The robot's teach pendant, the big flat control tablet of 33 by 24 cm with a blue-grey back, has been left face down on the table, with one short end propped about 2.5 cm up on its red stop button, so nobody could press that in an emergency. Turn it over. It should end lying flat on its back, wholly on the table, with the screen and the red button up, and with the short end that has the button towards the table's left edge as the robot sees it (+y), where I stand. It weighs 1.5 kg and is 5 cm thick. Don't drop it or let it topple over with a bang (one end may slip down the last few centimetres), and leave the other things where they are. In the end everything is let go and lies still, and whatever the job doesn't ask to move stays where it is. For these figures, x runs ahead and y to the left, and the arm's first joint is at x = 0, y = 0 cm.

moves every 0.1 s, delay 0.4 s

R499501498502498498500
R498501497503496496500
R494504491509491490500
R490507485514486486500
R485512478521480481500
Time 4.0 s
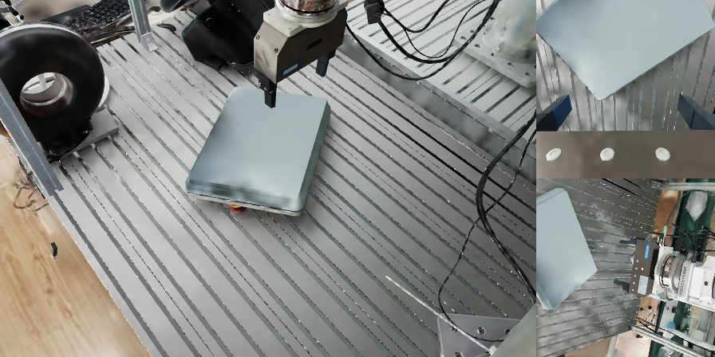C552 R513630396499600499424499435110

R481516472526476478500
R477523467531473477500
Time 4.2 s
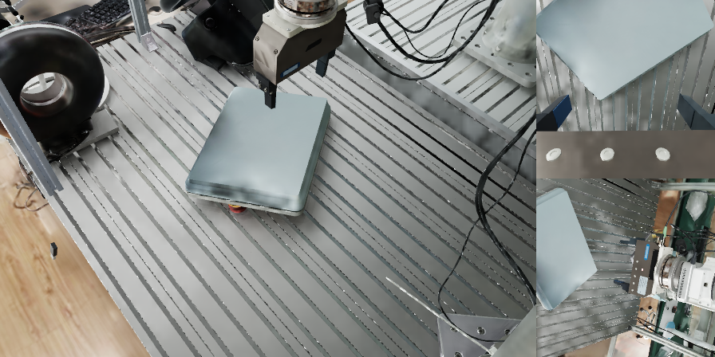C552 R513630396500600501425501434110

R475527463533472477500
R474534461535471479500
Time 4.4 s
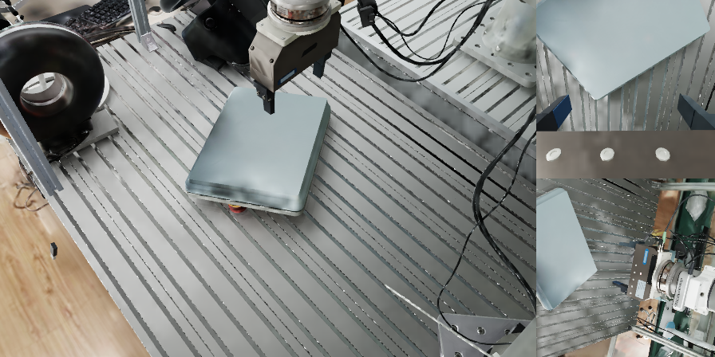C552 R512631394505600506429508430110

R474538459536471481500
R476543459537472484500
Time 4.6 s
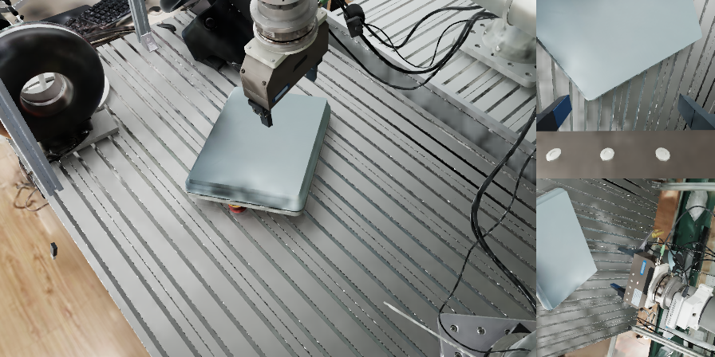C552 R510633391513598516437521425110

R478547459536473486500
R481550462535475489500
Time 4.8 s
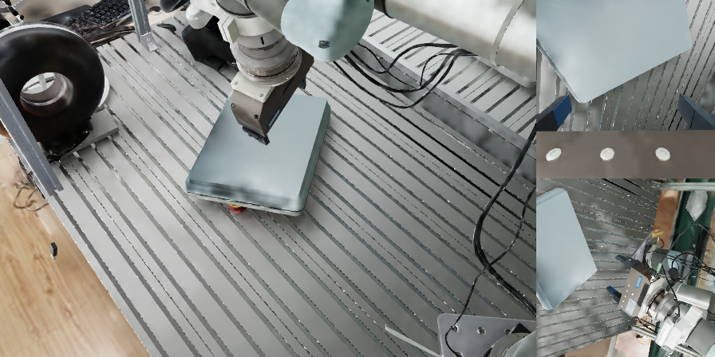C552 R507637387520593531449537422110

R483553465533476491500
R487553472529479493500
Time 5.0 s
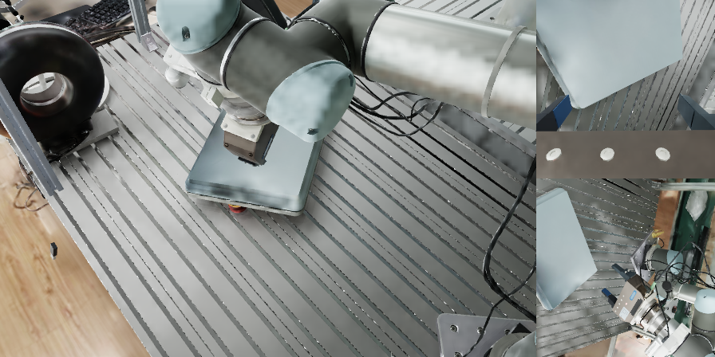C552 R505640383522587543459549423110

R490552477526481495500
R494546484521485496500
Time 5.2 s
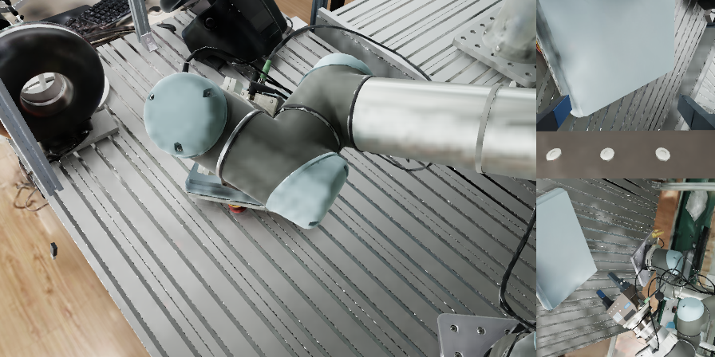C552 R501647378521575562474566429110

R497540489517488497500
R500531494512492498500
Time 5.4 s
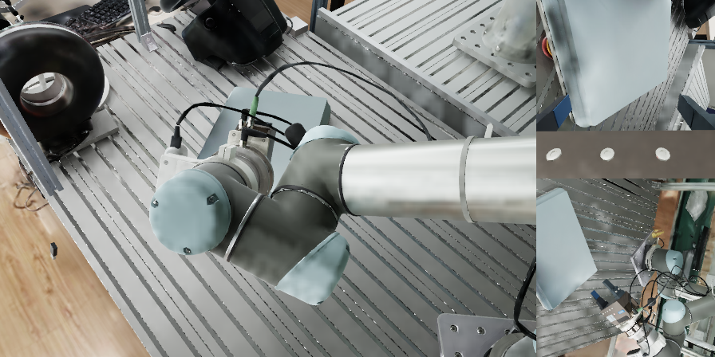C552 R499654374516565574484576437110

R501524497508495499500
R501516499505497500500
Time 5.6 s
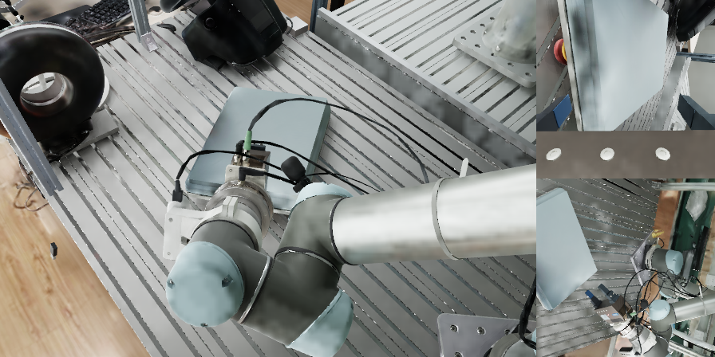C552 R497660371511556582491583445110

R501510499502498500500
R500505500
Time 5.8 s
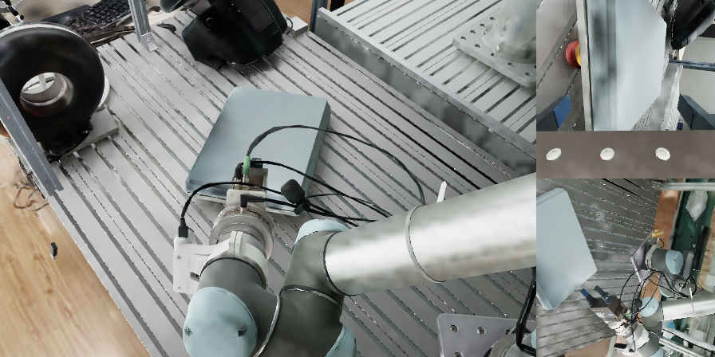C552 R496664370508551586494586450110

R500503500
R500501500
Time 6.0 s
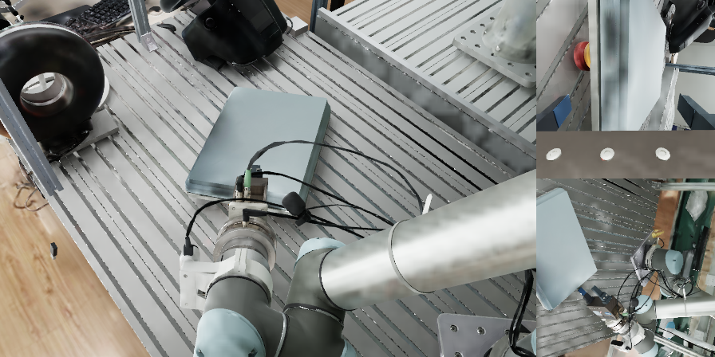C552 R497669369505546589496589454110

hold
hold
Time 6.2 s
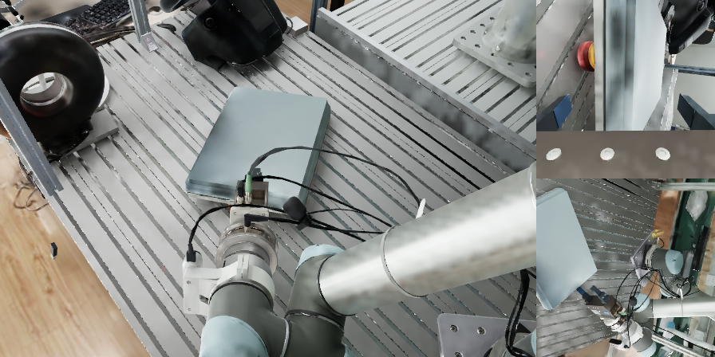C552 R497670369505545589496589455110

hold
R501502505
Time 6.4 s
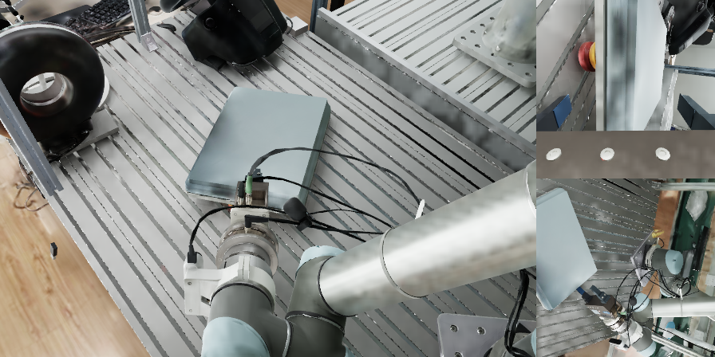C552 R497670369504545589497589455110

R501504511
R502505523
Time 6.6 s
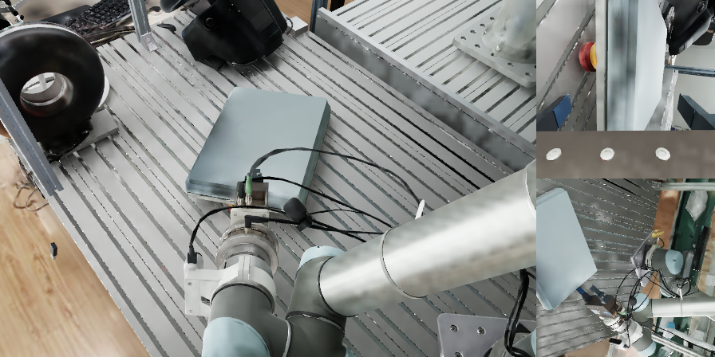C552 R497670369504545589497589455110

R502506533
R502504540
R502502544
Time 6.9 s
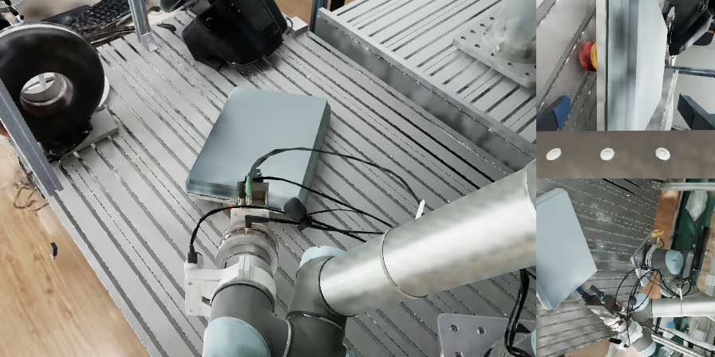C552 R497671369504545589497589455110

R501500538
R501500532
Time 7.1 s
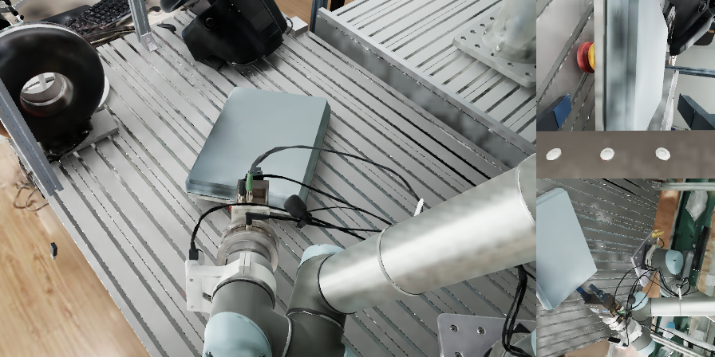C552 R497671371504545589497589455110

R500499522
R500499513
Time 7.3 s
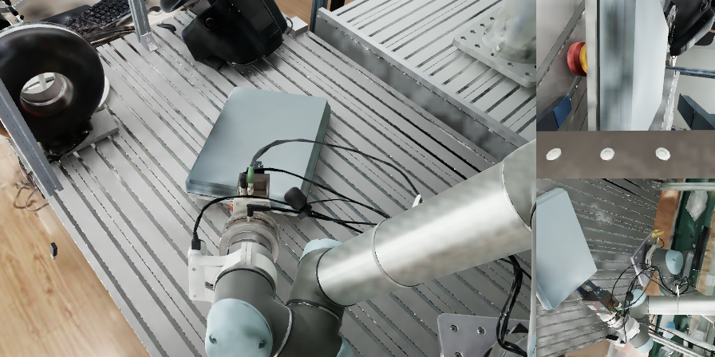C552 R497672376504545589497589455110

R499499507
R499498504
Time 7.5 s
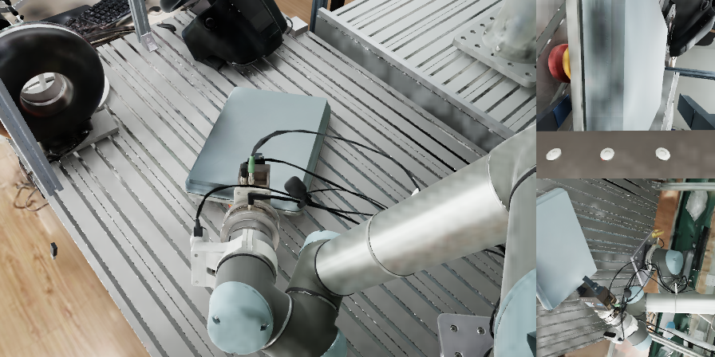C552 R497672381504545589497589455110

R499498502
R499498502
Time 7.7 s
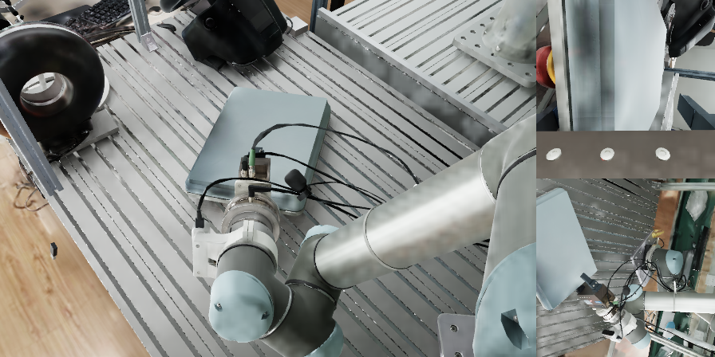C552 R498672384504545589497589455110

R499498501
hold
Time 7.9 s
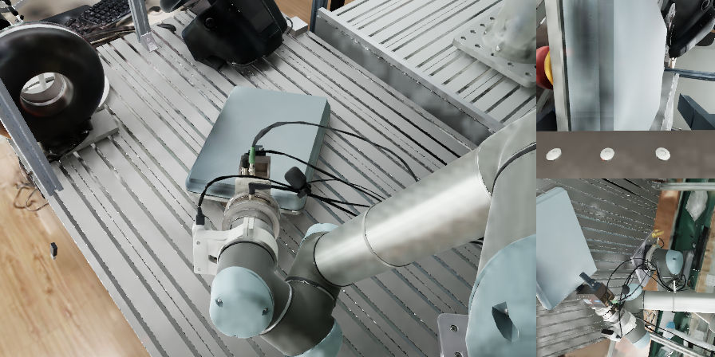C552 R498673385504545589497589455110

hold
hold
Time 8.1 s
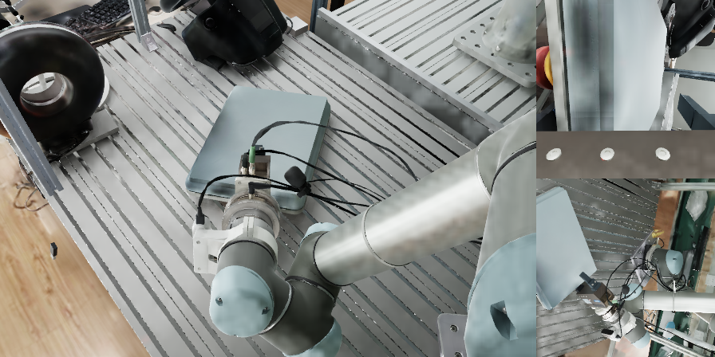C552 R497672385504545589497589455110

hold
hold
R500497502501500501460
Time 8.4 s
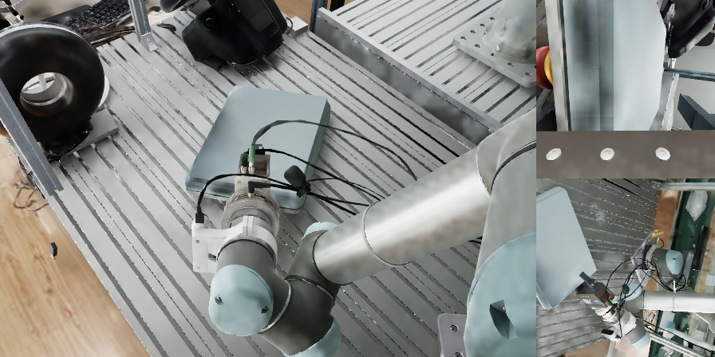C552 R497672385504545589497589455110

R499493504501500501460
R500482506501500501460
R501471508501500501460
R504451510499500503460
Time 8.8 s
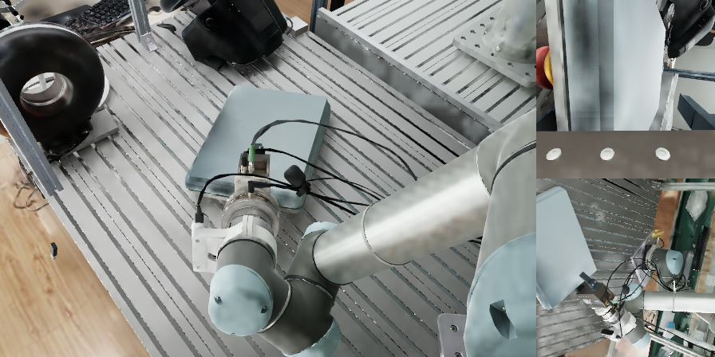C552 R497672385504545589497589455105

R505437512498500504460
R508426518491500506460
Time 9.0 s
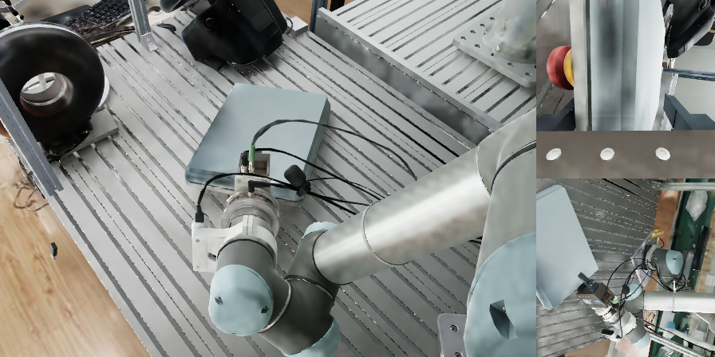C552 R497671386504545589496589456075

R509420523485500508460
R511422532478500509460
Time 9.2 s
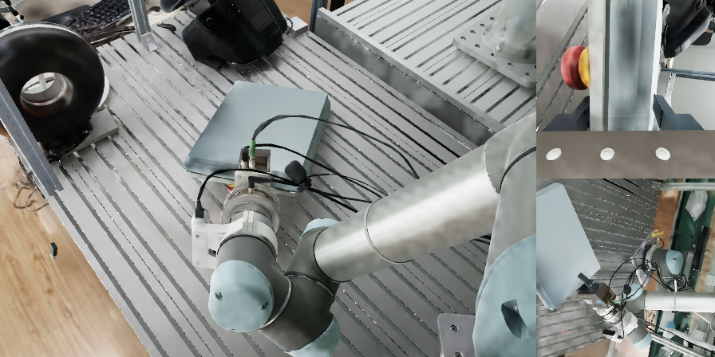C552 R497668387504544590496590456058

R513426538473500510460
R516429544470501510460
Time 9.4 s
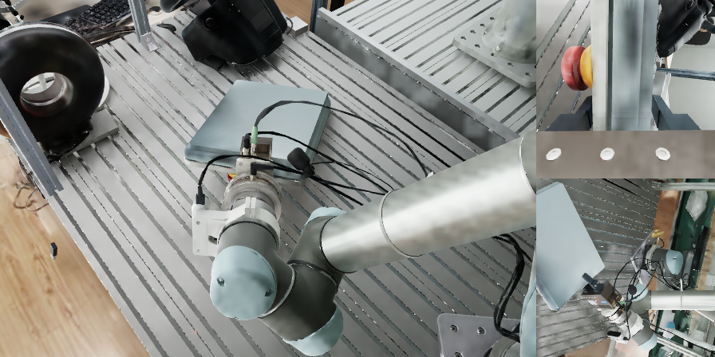C552 R498664388503544590495590456055

R517431549468501511460
R519431551467500511460
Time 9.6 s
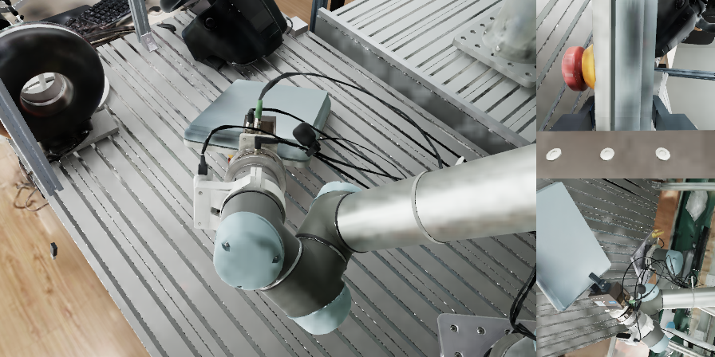C552 R498652391502550587492587451050

R520431553466499511490
R521436545467490510490
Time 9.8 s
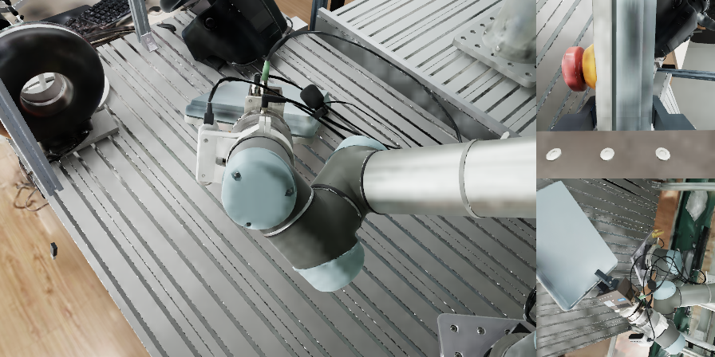C552 R499646394501556583490582444049

R521440537468482508490
R519449524471474506490
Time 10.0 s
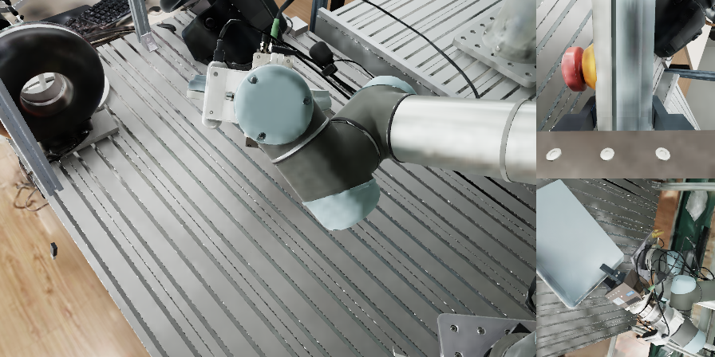C552 R501636402498569572486572432048

R517458513474467505490
R515468502477463503490
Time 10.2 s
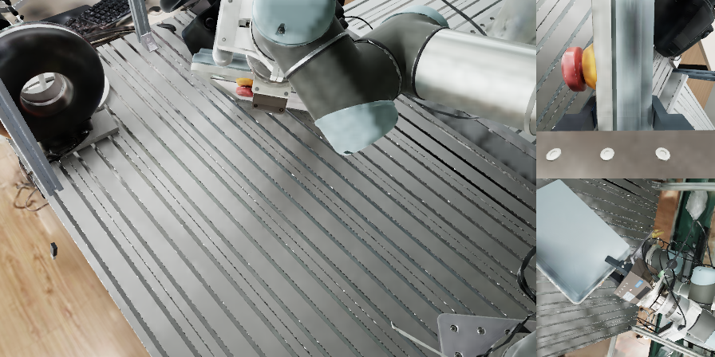C552 R503628409495579562483560422047

R514476495479460501490
R513483490481458499490
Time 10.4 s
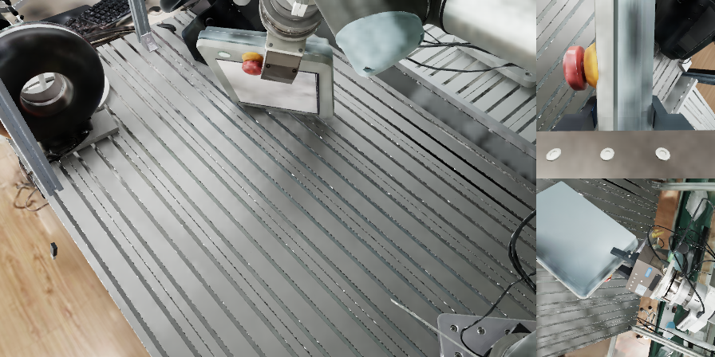C552 R506621414490586550487548413048

R513487487483457498490
R513491485484457496490
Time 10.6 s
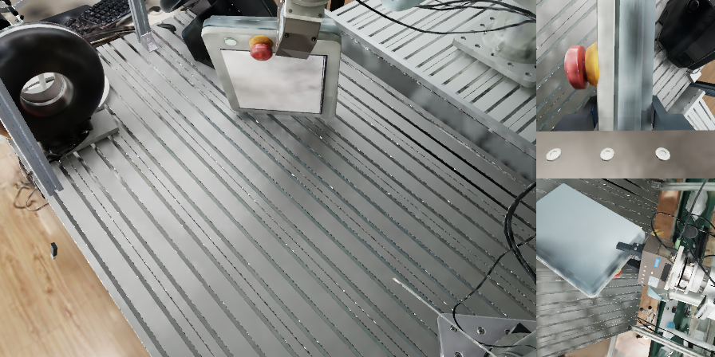C552 R508616416483591537497537407048

R513494484485456495490
R513497484486456494490
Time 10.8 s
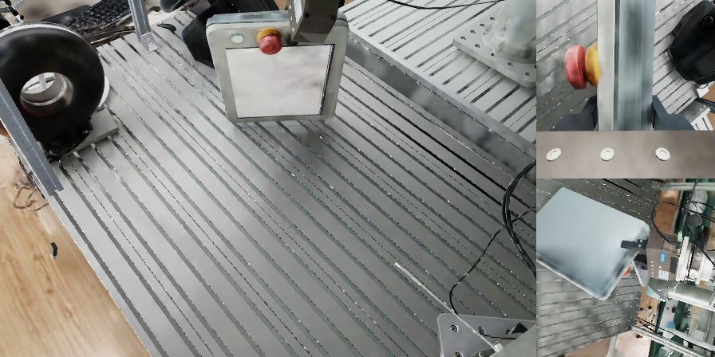C552 R510614415478594525513529405048

R514499483487455492490
R514500483488454491490
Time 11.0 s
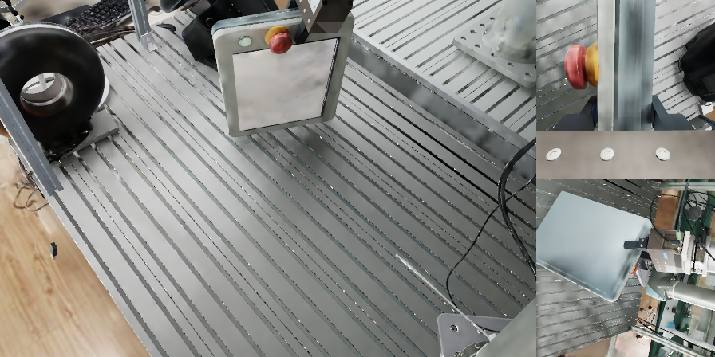C552 R512612414475596514530521407048

R516501483489454490490
R515502483490453489490
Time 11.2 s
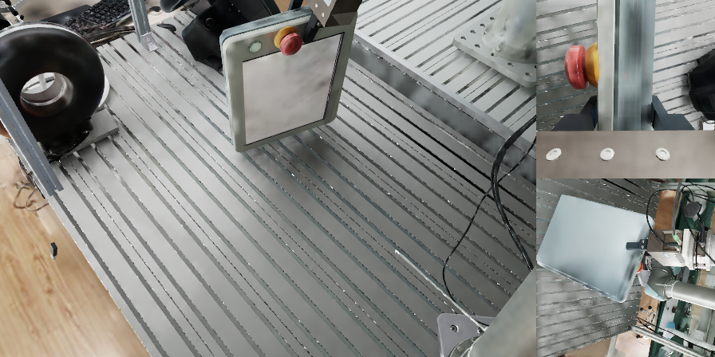C552 R514612412476597503547514413048

R516502483491453488490
R516502483493453487490
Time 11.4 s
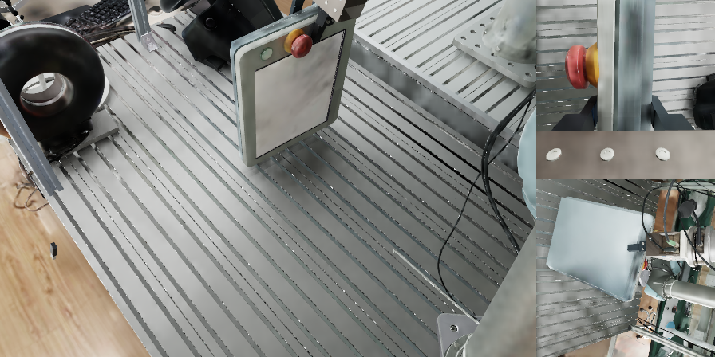C552 R515612410480598494563508422047

R517503483494453486490
R517503484495453485490
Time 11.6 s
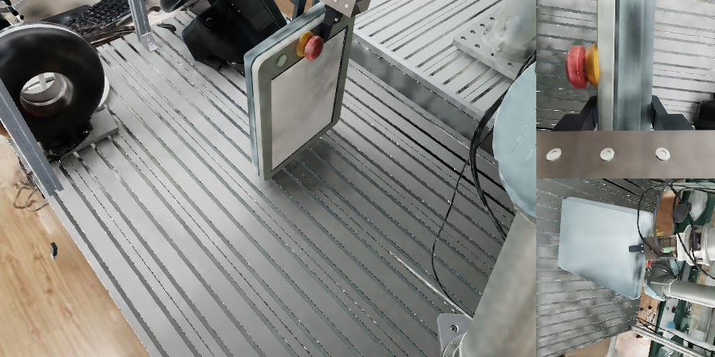C552 R517612409485598488573503432047

R516503484496453484490
R515504484498454483490
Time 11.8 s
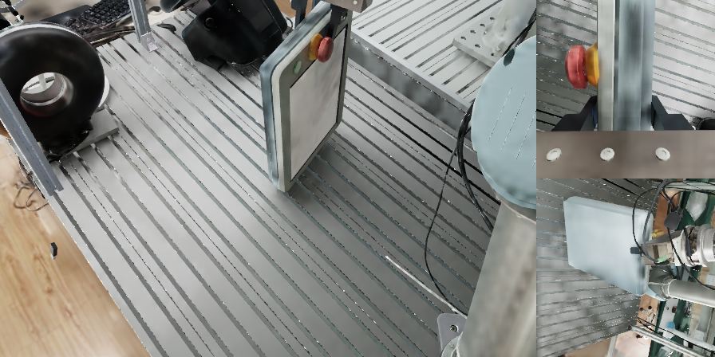C552 R520612407495598481587495452047

R513505483500454482490
R509508481502455481490
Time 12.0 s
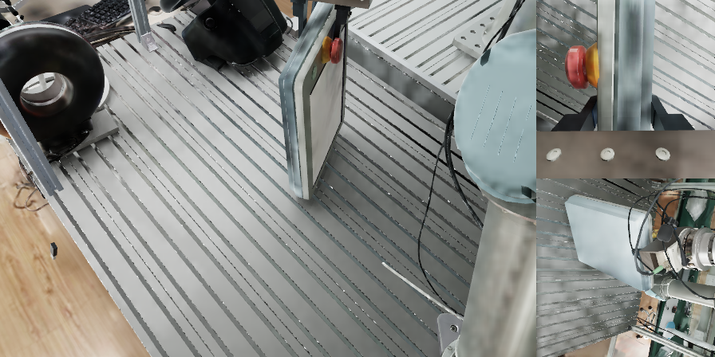C552 R522613405504598478595489470047

R506511479504455480490
R496516474507458479490
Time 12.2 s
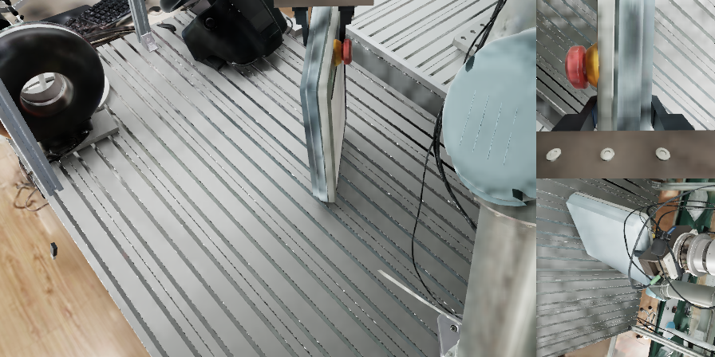C552 R524613403515597479598482489047

R488521470509460478490
R475529464511468477490
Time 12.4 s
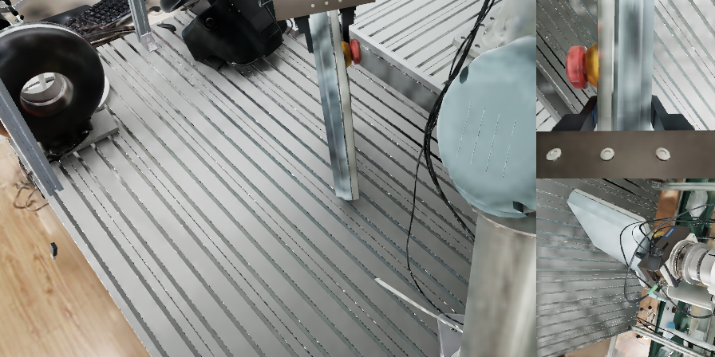C552 R525613402523596482597477503047

R465534460512474477490
R457539459513483478490
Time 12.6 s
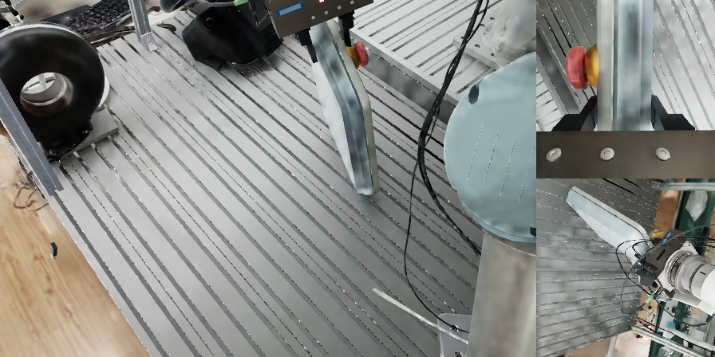C552 R526615399536593490591467525047

R451542458514490478490
R447547458515495478490
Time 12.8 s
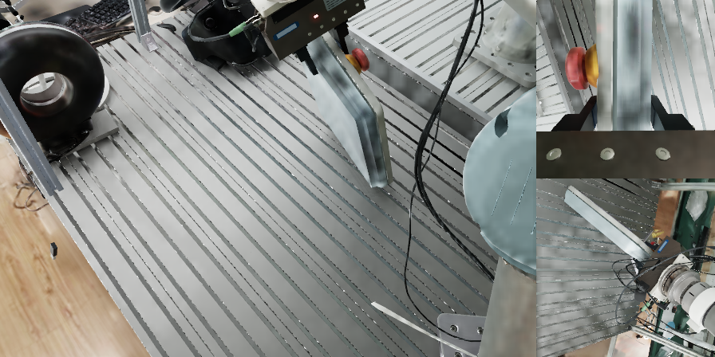C552 R525618396545589500582458538047

R445551457516497477490
R444555457517498475490
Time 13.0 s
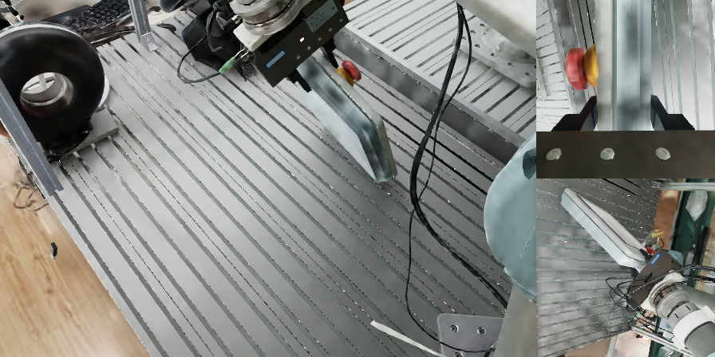C552 R521622391553584510573449545047

R443558456518499474490
R448559460519499475490
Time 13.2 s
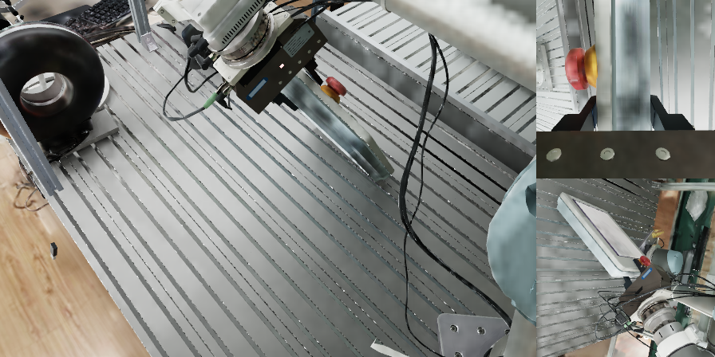C552 R516626386559579518566440545048

R454559464519500475490
R465550473516500480490
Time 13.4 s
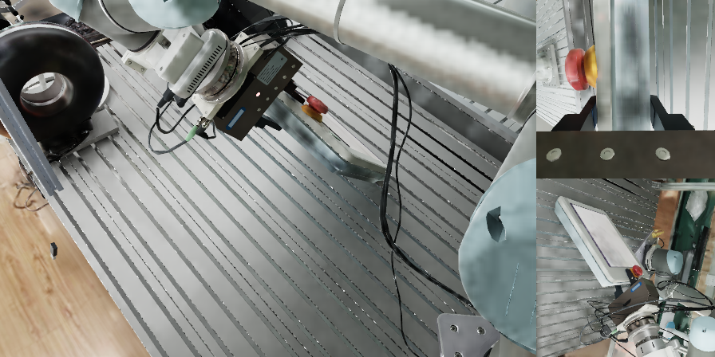C552 R509632381566571524559431542047

R475541480512500484490
R484527487508500489490
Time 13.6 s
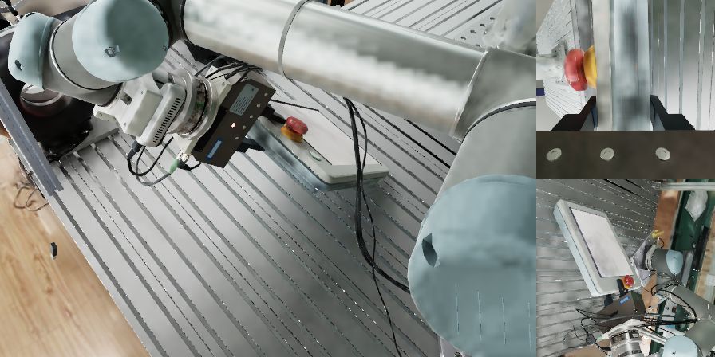C552 R503639376573562529551422536048

R491517492504500493490
R495509495502500496490
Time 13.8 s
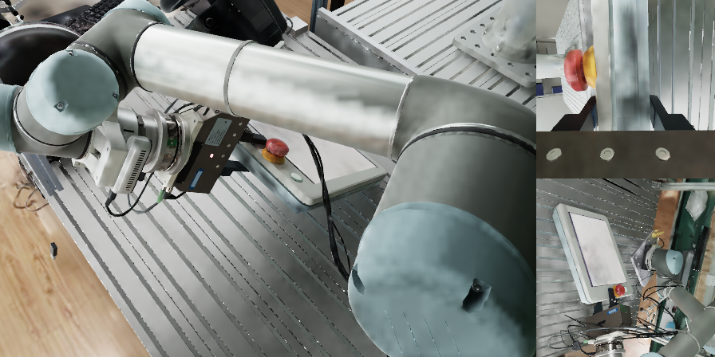C552 R498644373578554532545416531048

R498505497
R499502498
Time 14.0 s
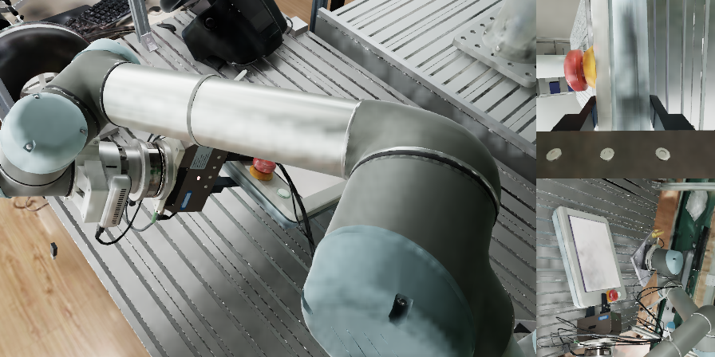C552 R493651369582544536537410525048

R500501498
hold
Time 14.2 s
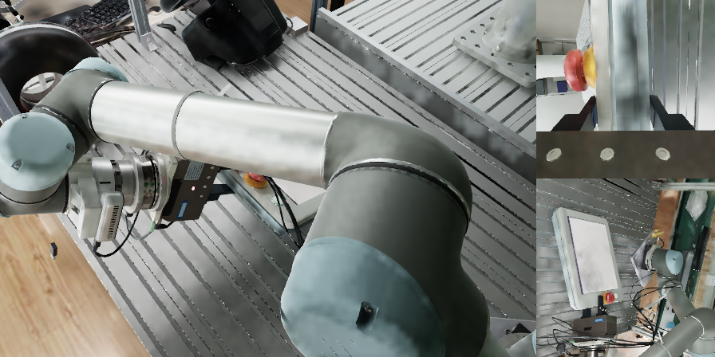C552 R492654368584540537534409522048

hold
hold
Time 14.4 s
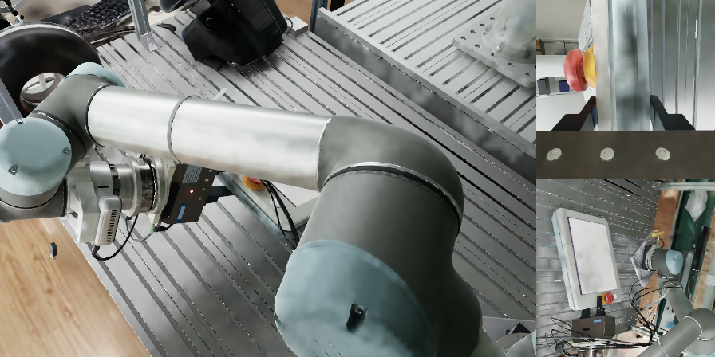C552 R492654368584539537533408522048

hold
hold
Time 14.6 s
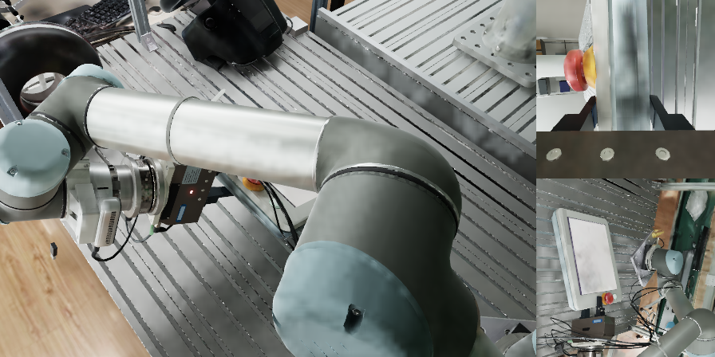C552 R492655368584539538533408522048

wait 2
R500505500501500501540
R499510499502500502540
R498524497504501503540
R497535496506501505538
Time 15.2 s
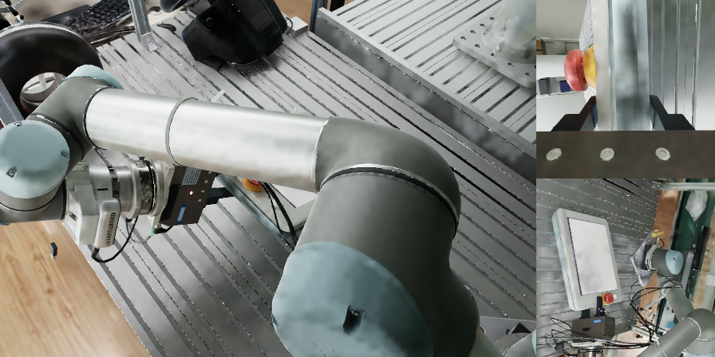C552 R492655367584538537532408522048

R496541495507501505522
R496544494506501504512
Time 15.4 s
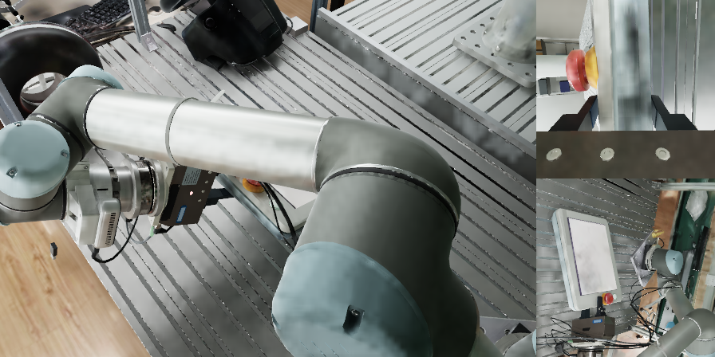C552 R492655367584539537532408522061

R497541495505501503500
R497536495503501502500
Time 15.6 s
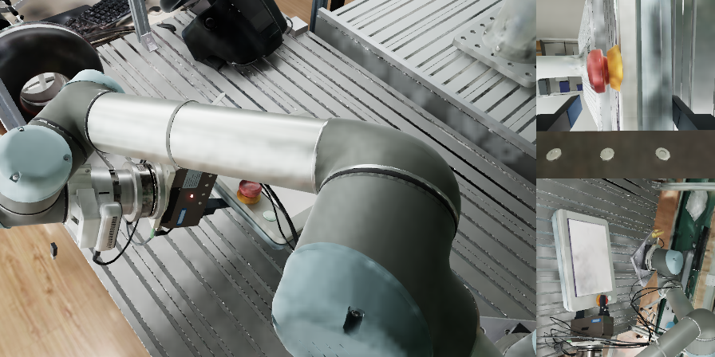C552 R492657367584539538533408521093

R494527495
R491520494
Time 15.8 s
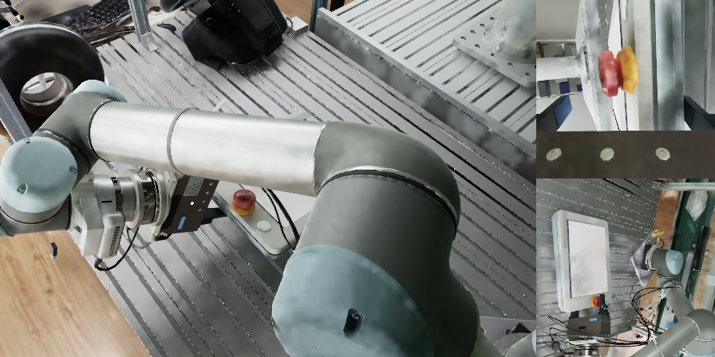C552 R491662366583540538536408518110

R488513494
R485508493
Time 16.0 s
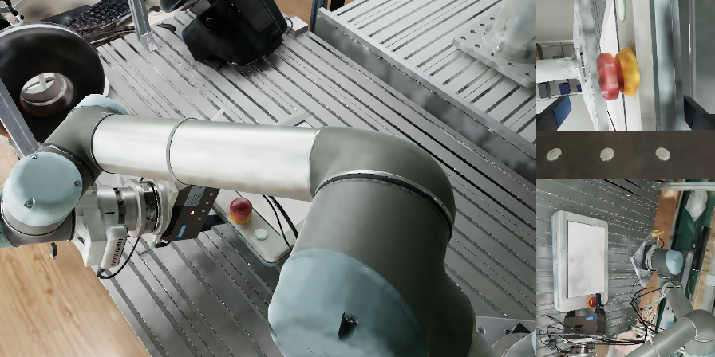C552 R491667366583540539537408516110

R483504493
R483502493
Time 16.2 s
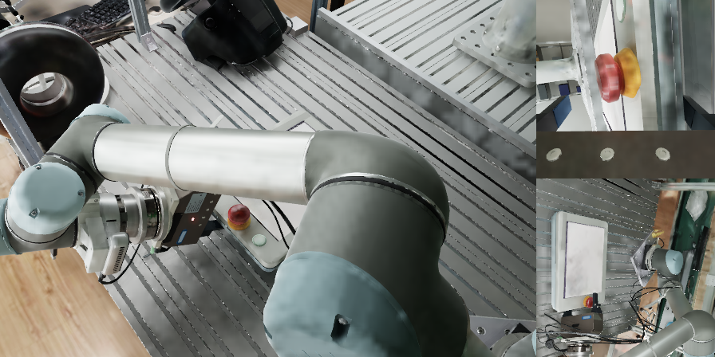C552 R490670365583540539538409515110

R482501493
R481501492
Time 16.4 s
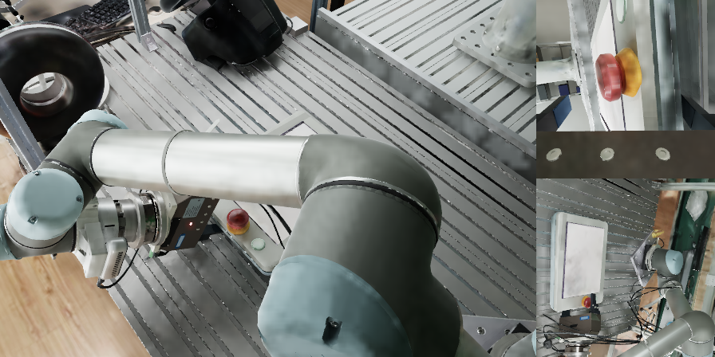C552 R489672364583541539538409515110

R477490490499500502500
R473479489498500505500
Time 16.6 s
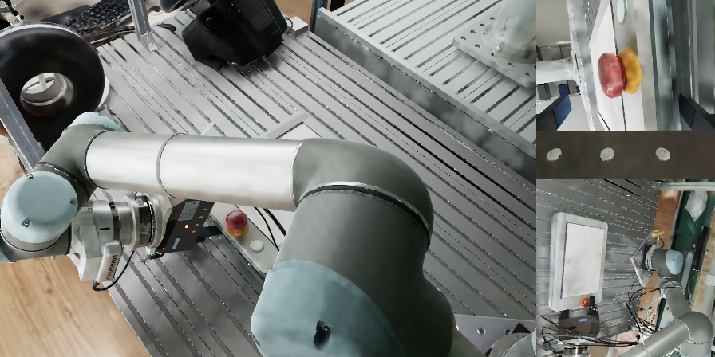C552 R487673363583541539538409515110

R476459490496500509500
R480442491494500513500
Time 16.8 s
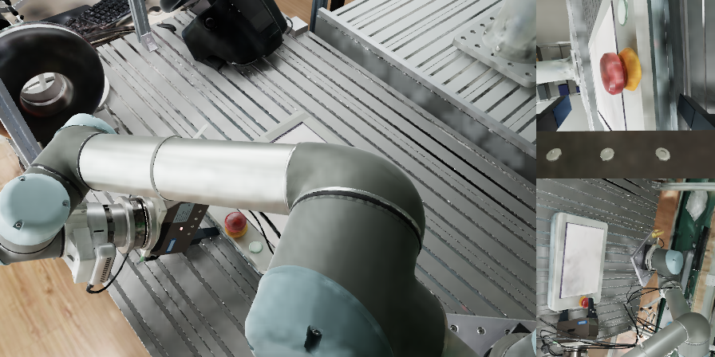C552 R485673362583541539538409515110

R487442494494500513500
R491446496495500513500
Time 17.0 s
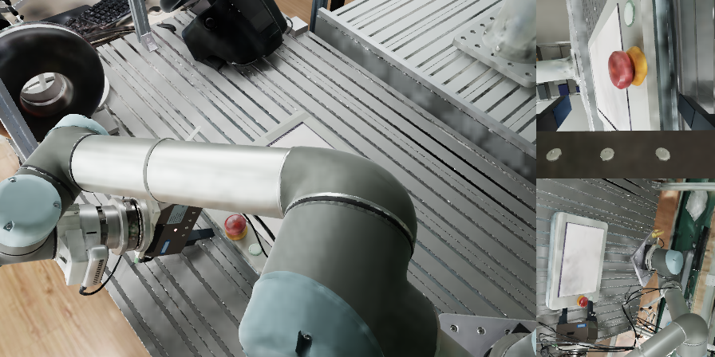C552 R483672361583541539538409515110

R496462499496500509500
R498476500498500506500
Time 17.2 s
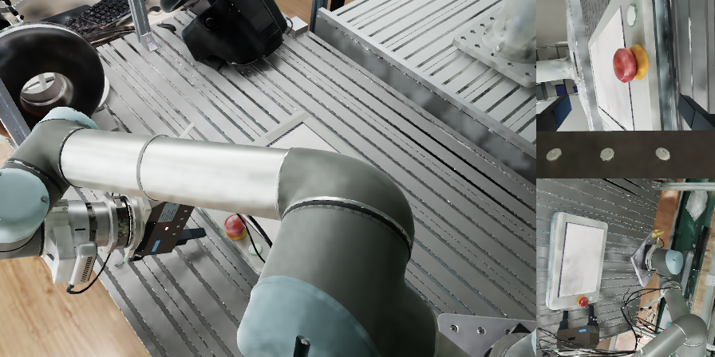C552 R480668360581544538541410516110

R498487501499500504500
R499493501
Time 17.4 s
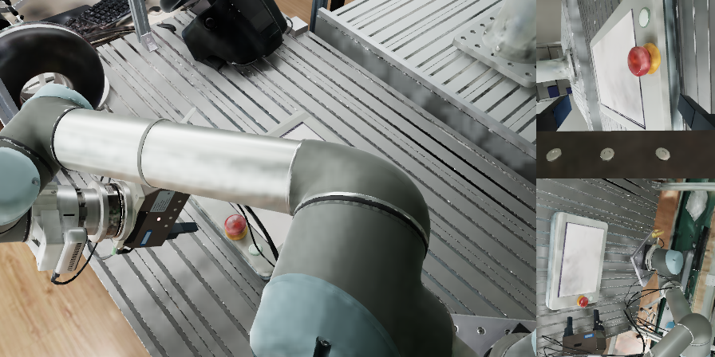C552 R478661359579549537546413519110

R499496501
R499498501
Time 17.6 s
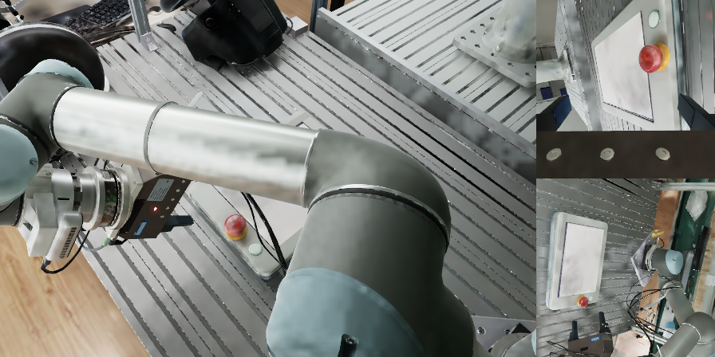C552 R477656358577553536549415521110

hold
hold
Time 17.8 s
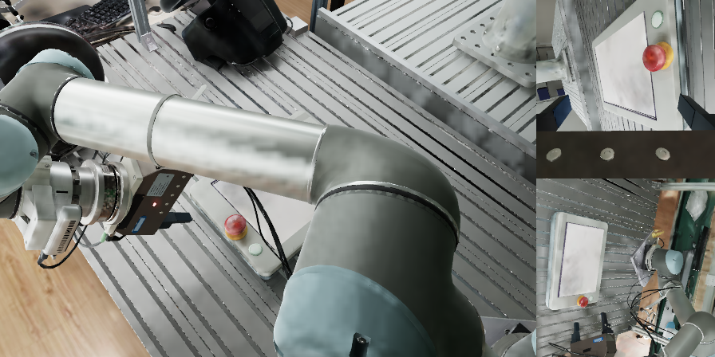C552 R477654358576555535551416521110

hold
hold
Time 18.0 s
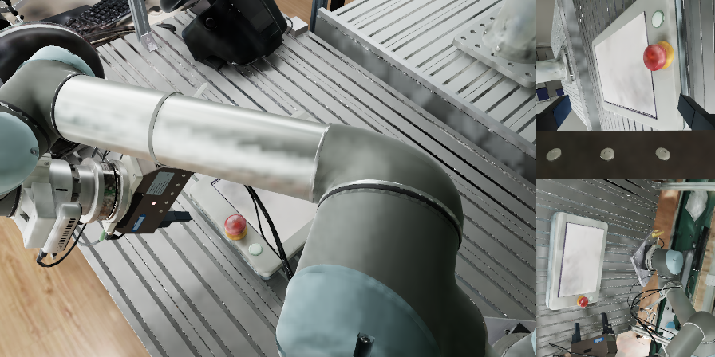C552 R477653358576555535551417521110

hold
hold
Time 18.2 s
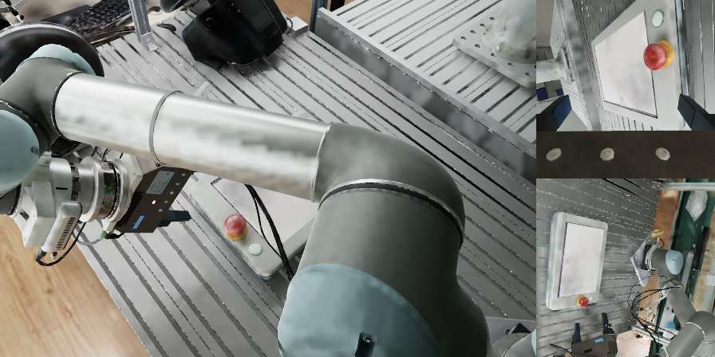C552 R477653358575556535552417521110

hold
hold
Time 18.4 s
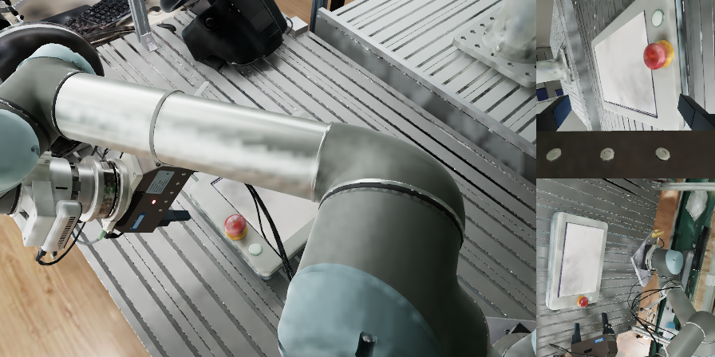C552 R477653359575556535552417521110

hold
hold
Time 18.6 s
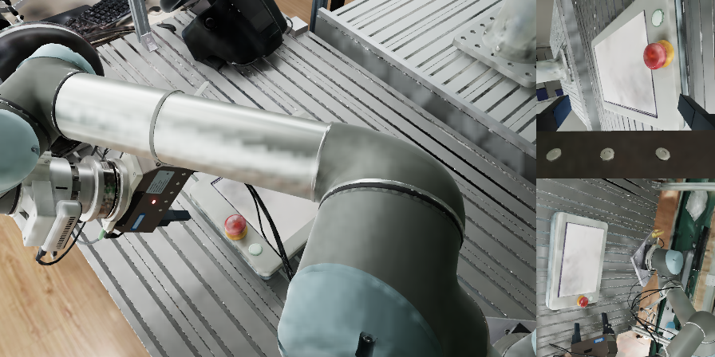C552 R477653359575556535552417521110

hold
hold
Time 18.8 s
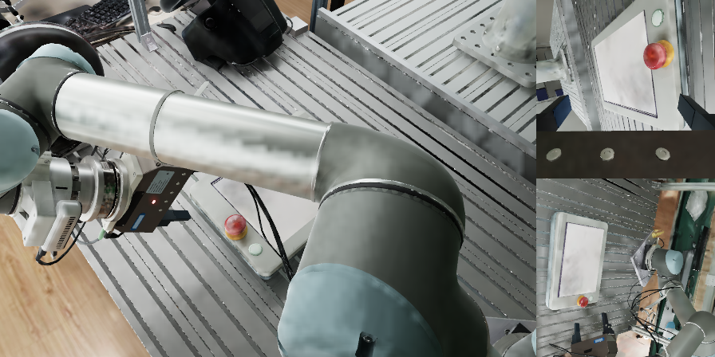C552 R477653359575556535552417521110

hold
hold
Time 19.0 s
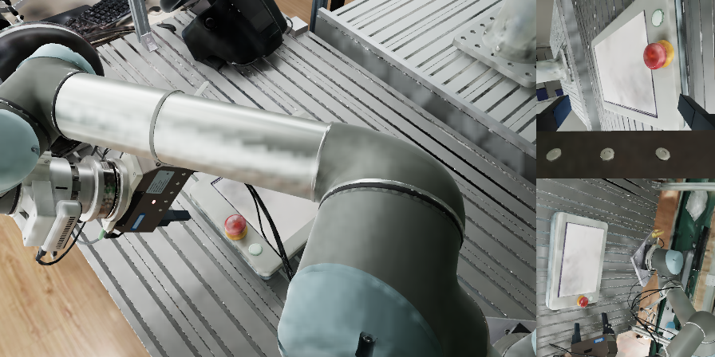C552 R477653359575556535552417521110

hold
hold
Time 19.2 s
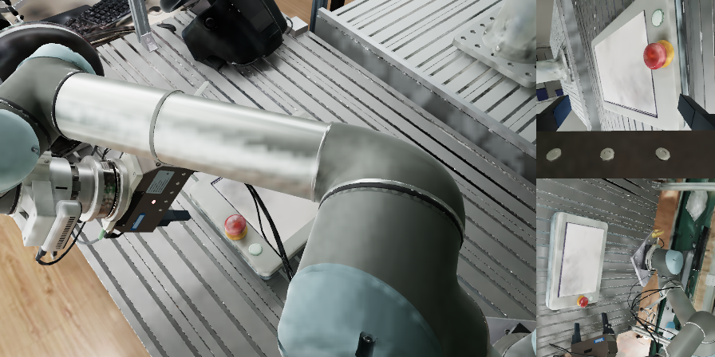C552 R477653359575556535552417521110

done
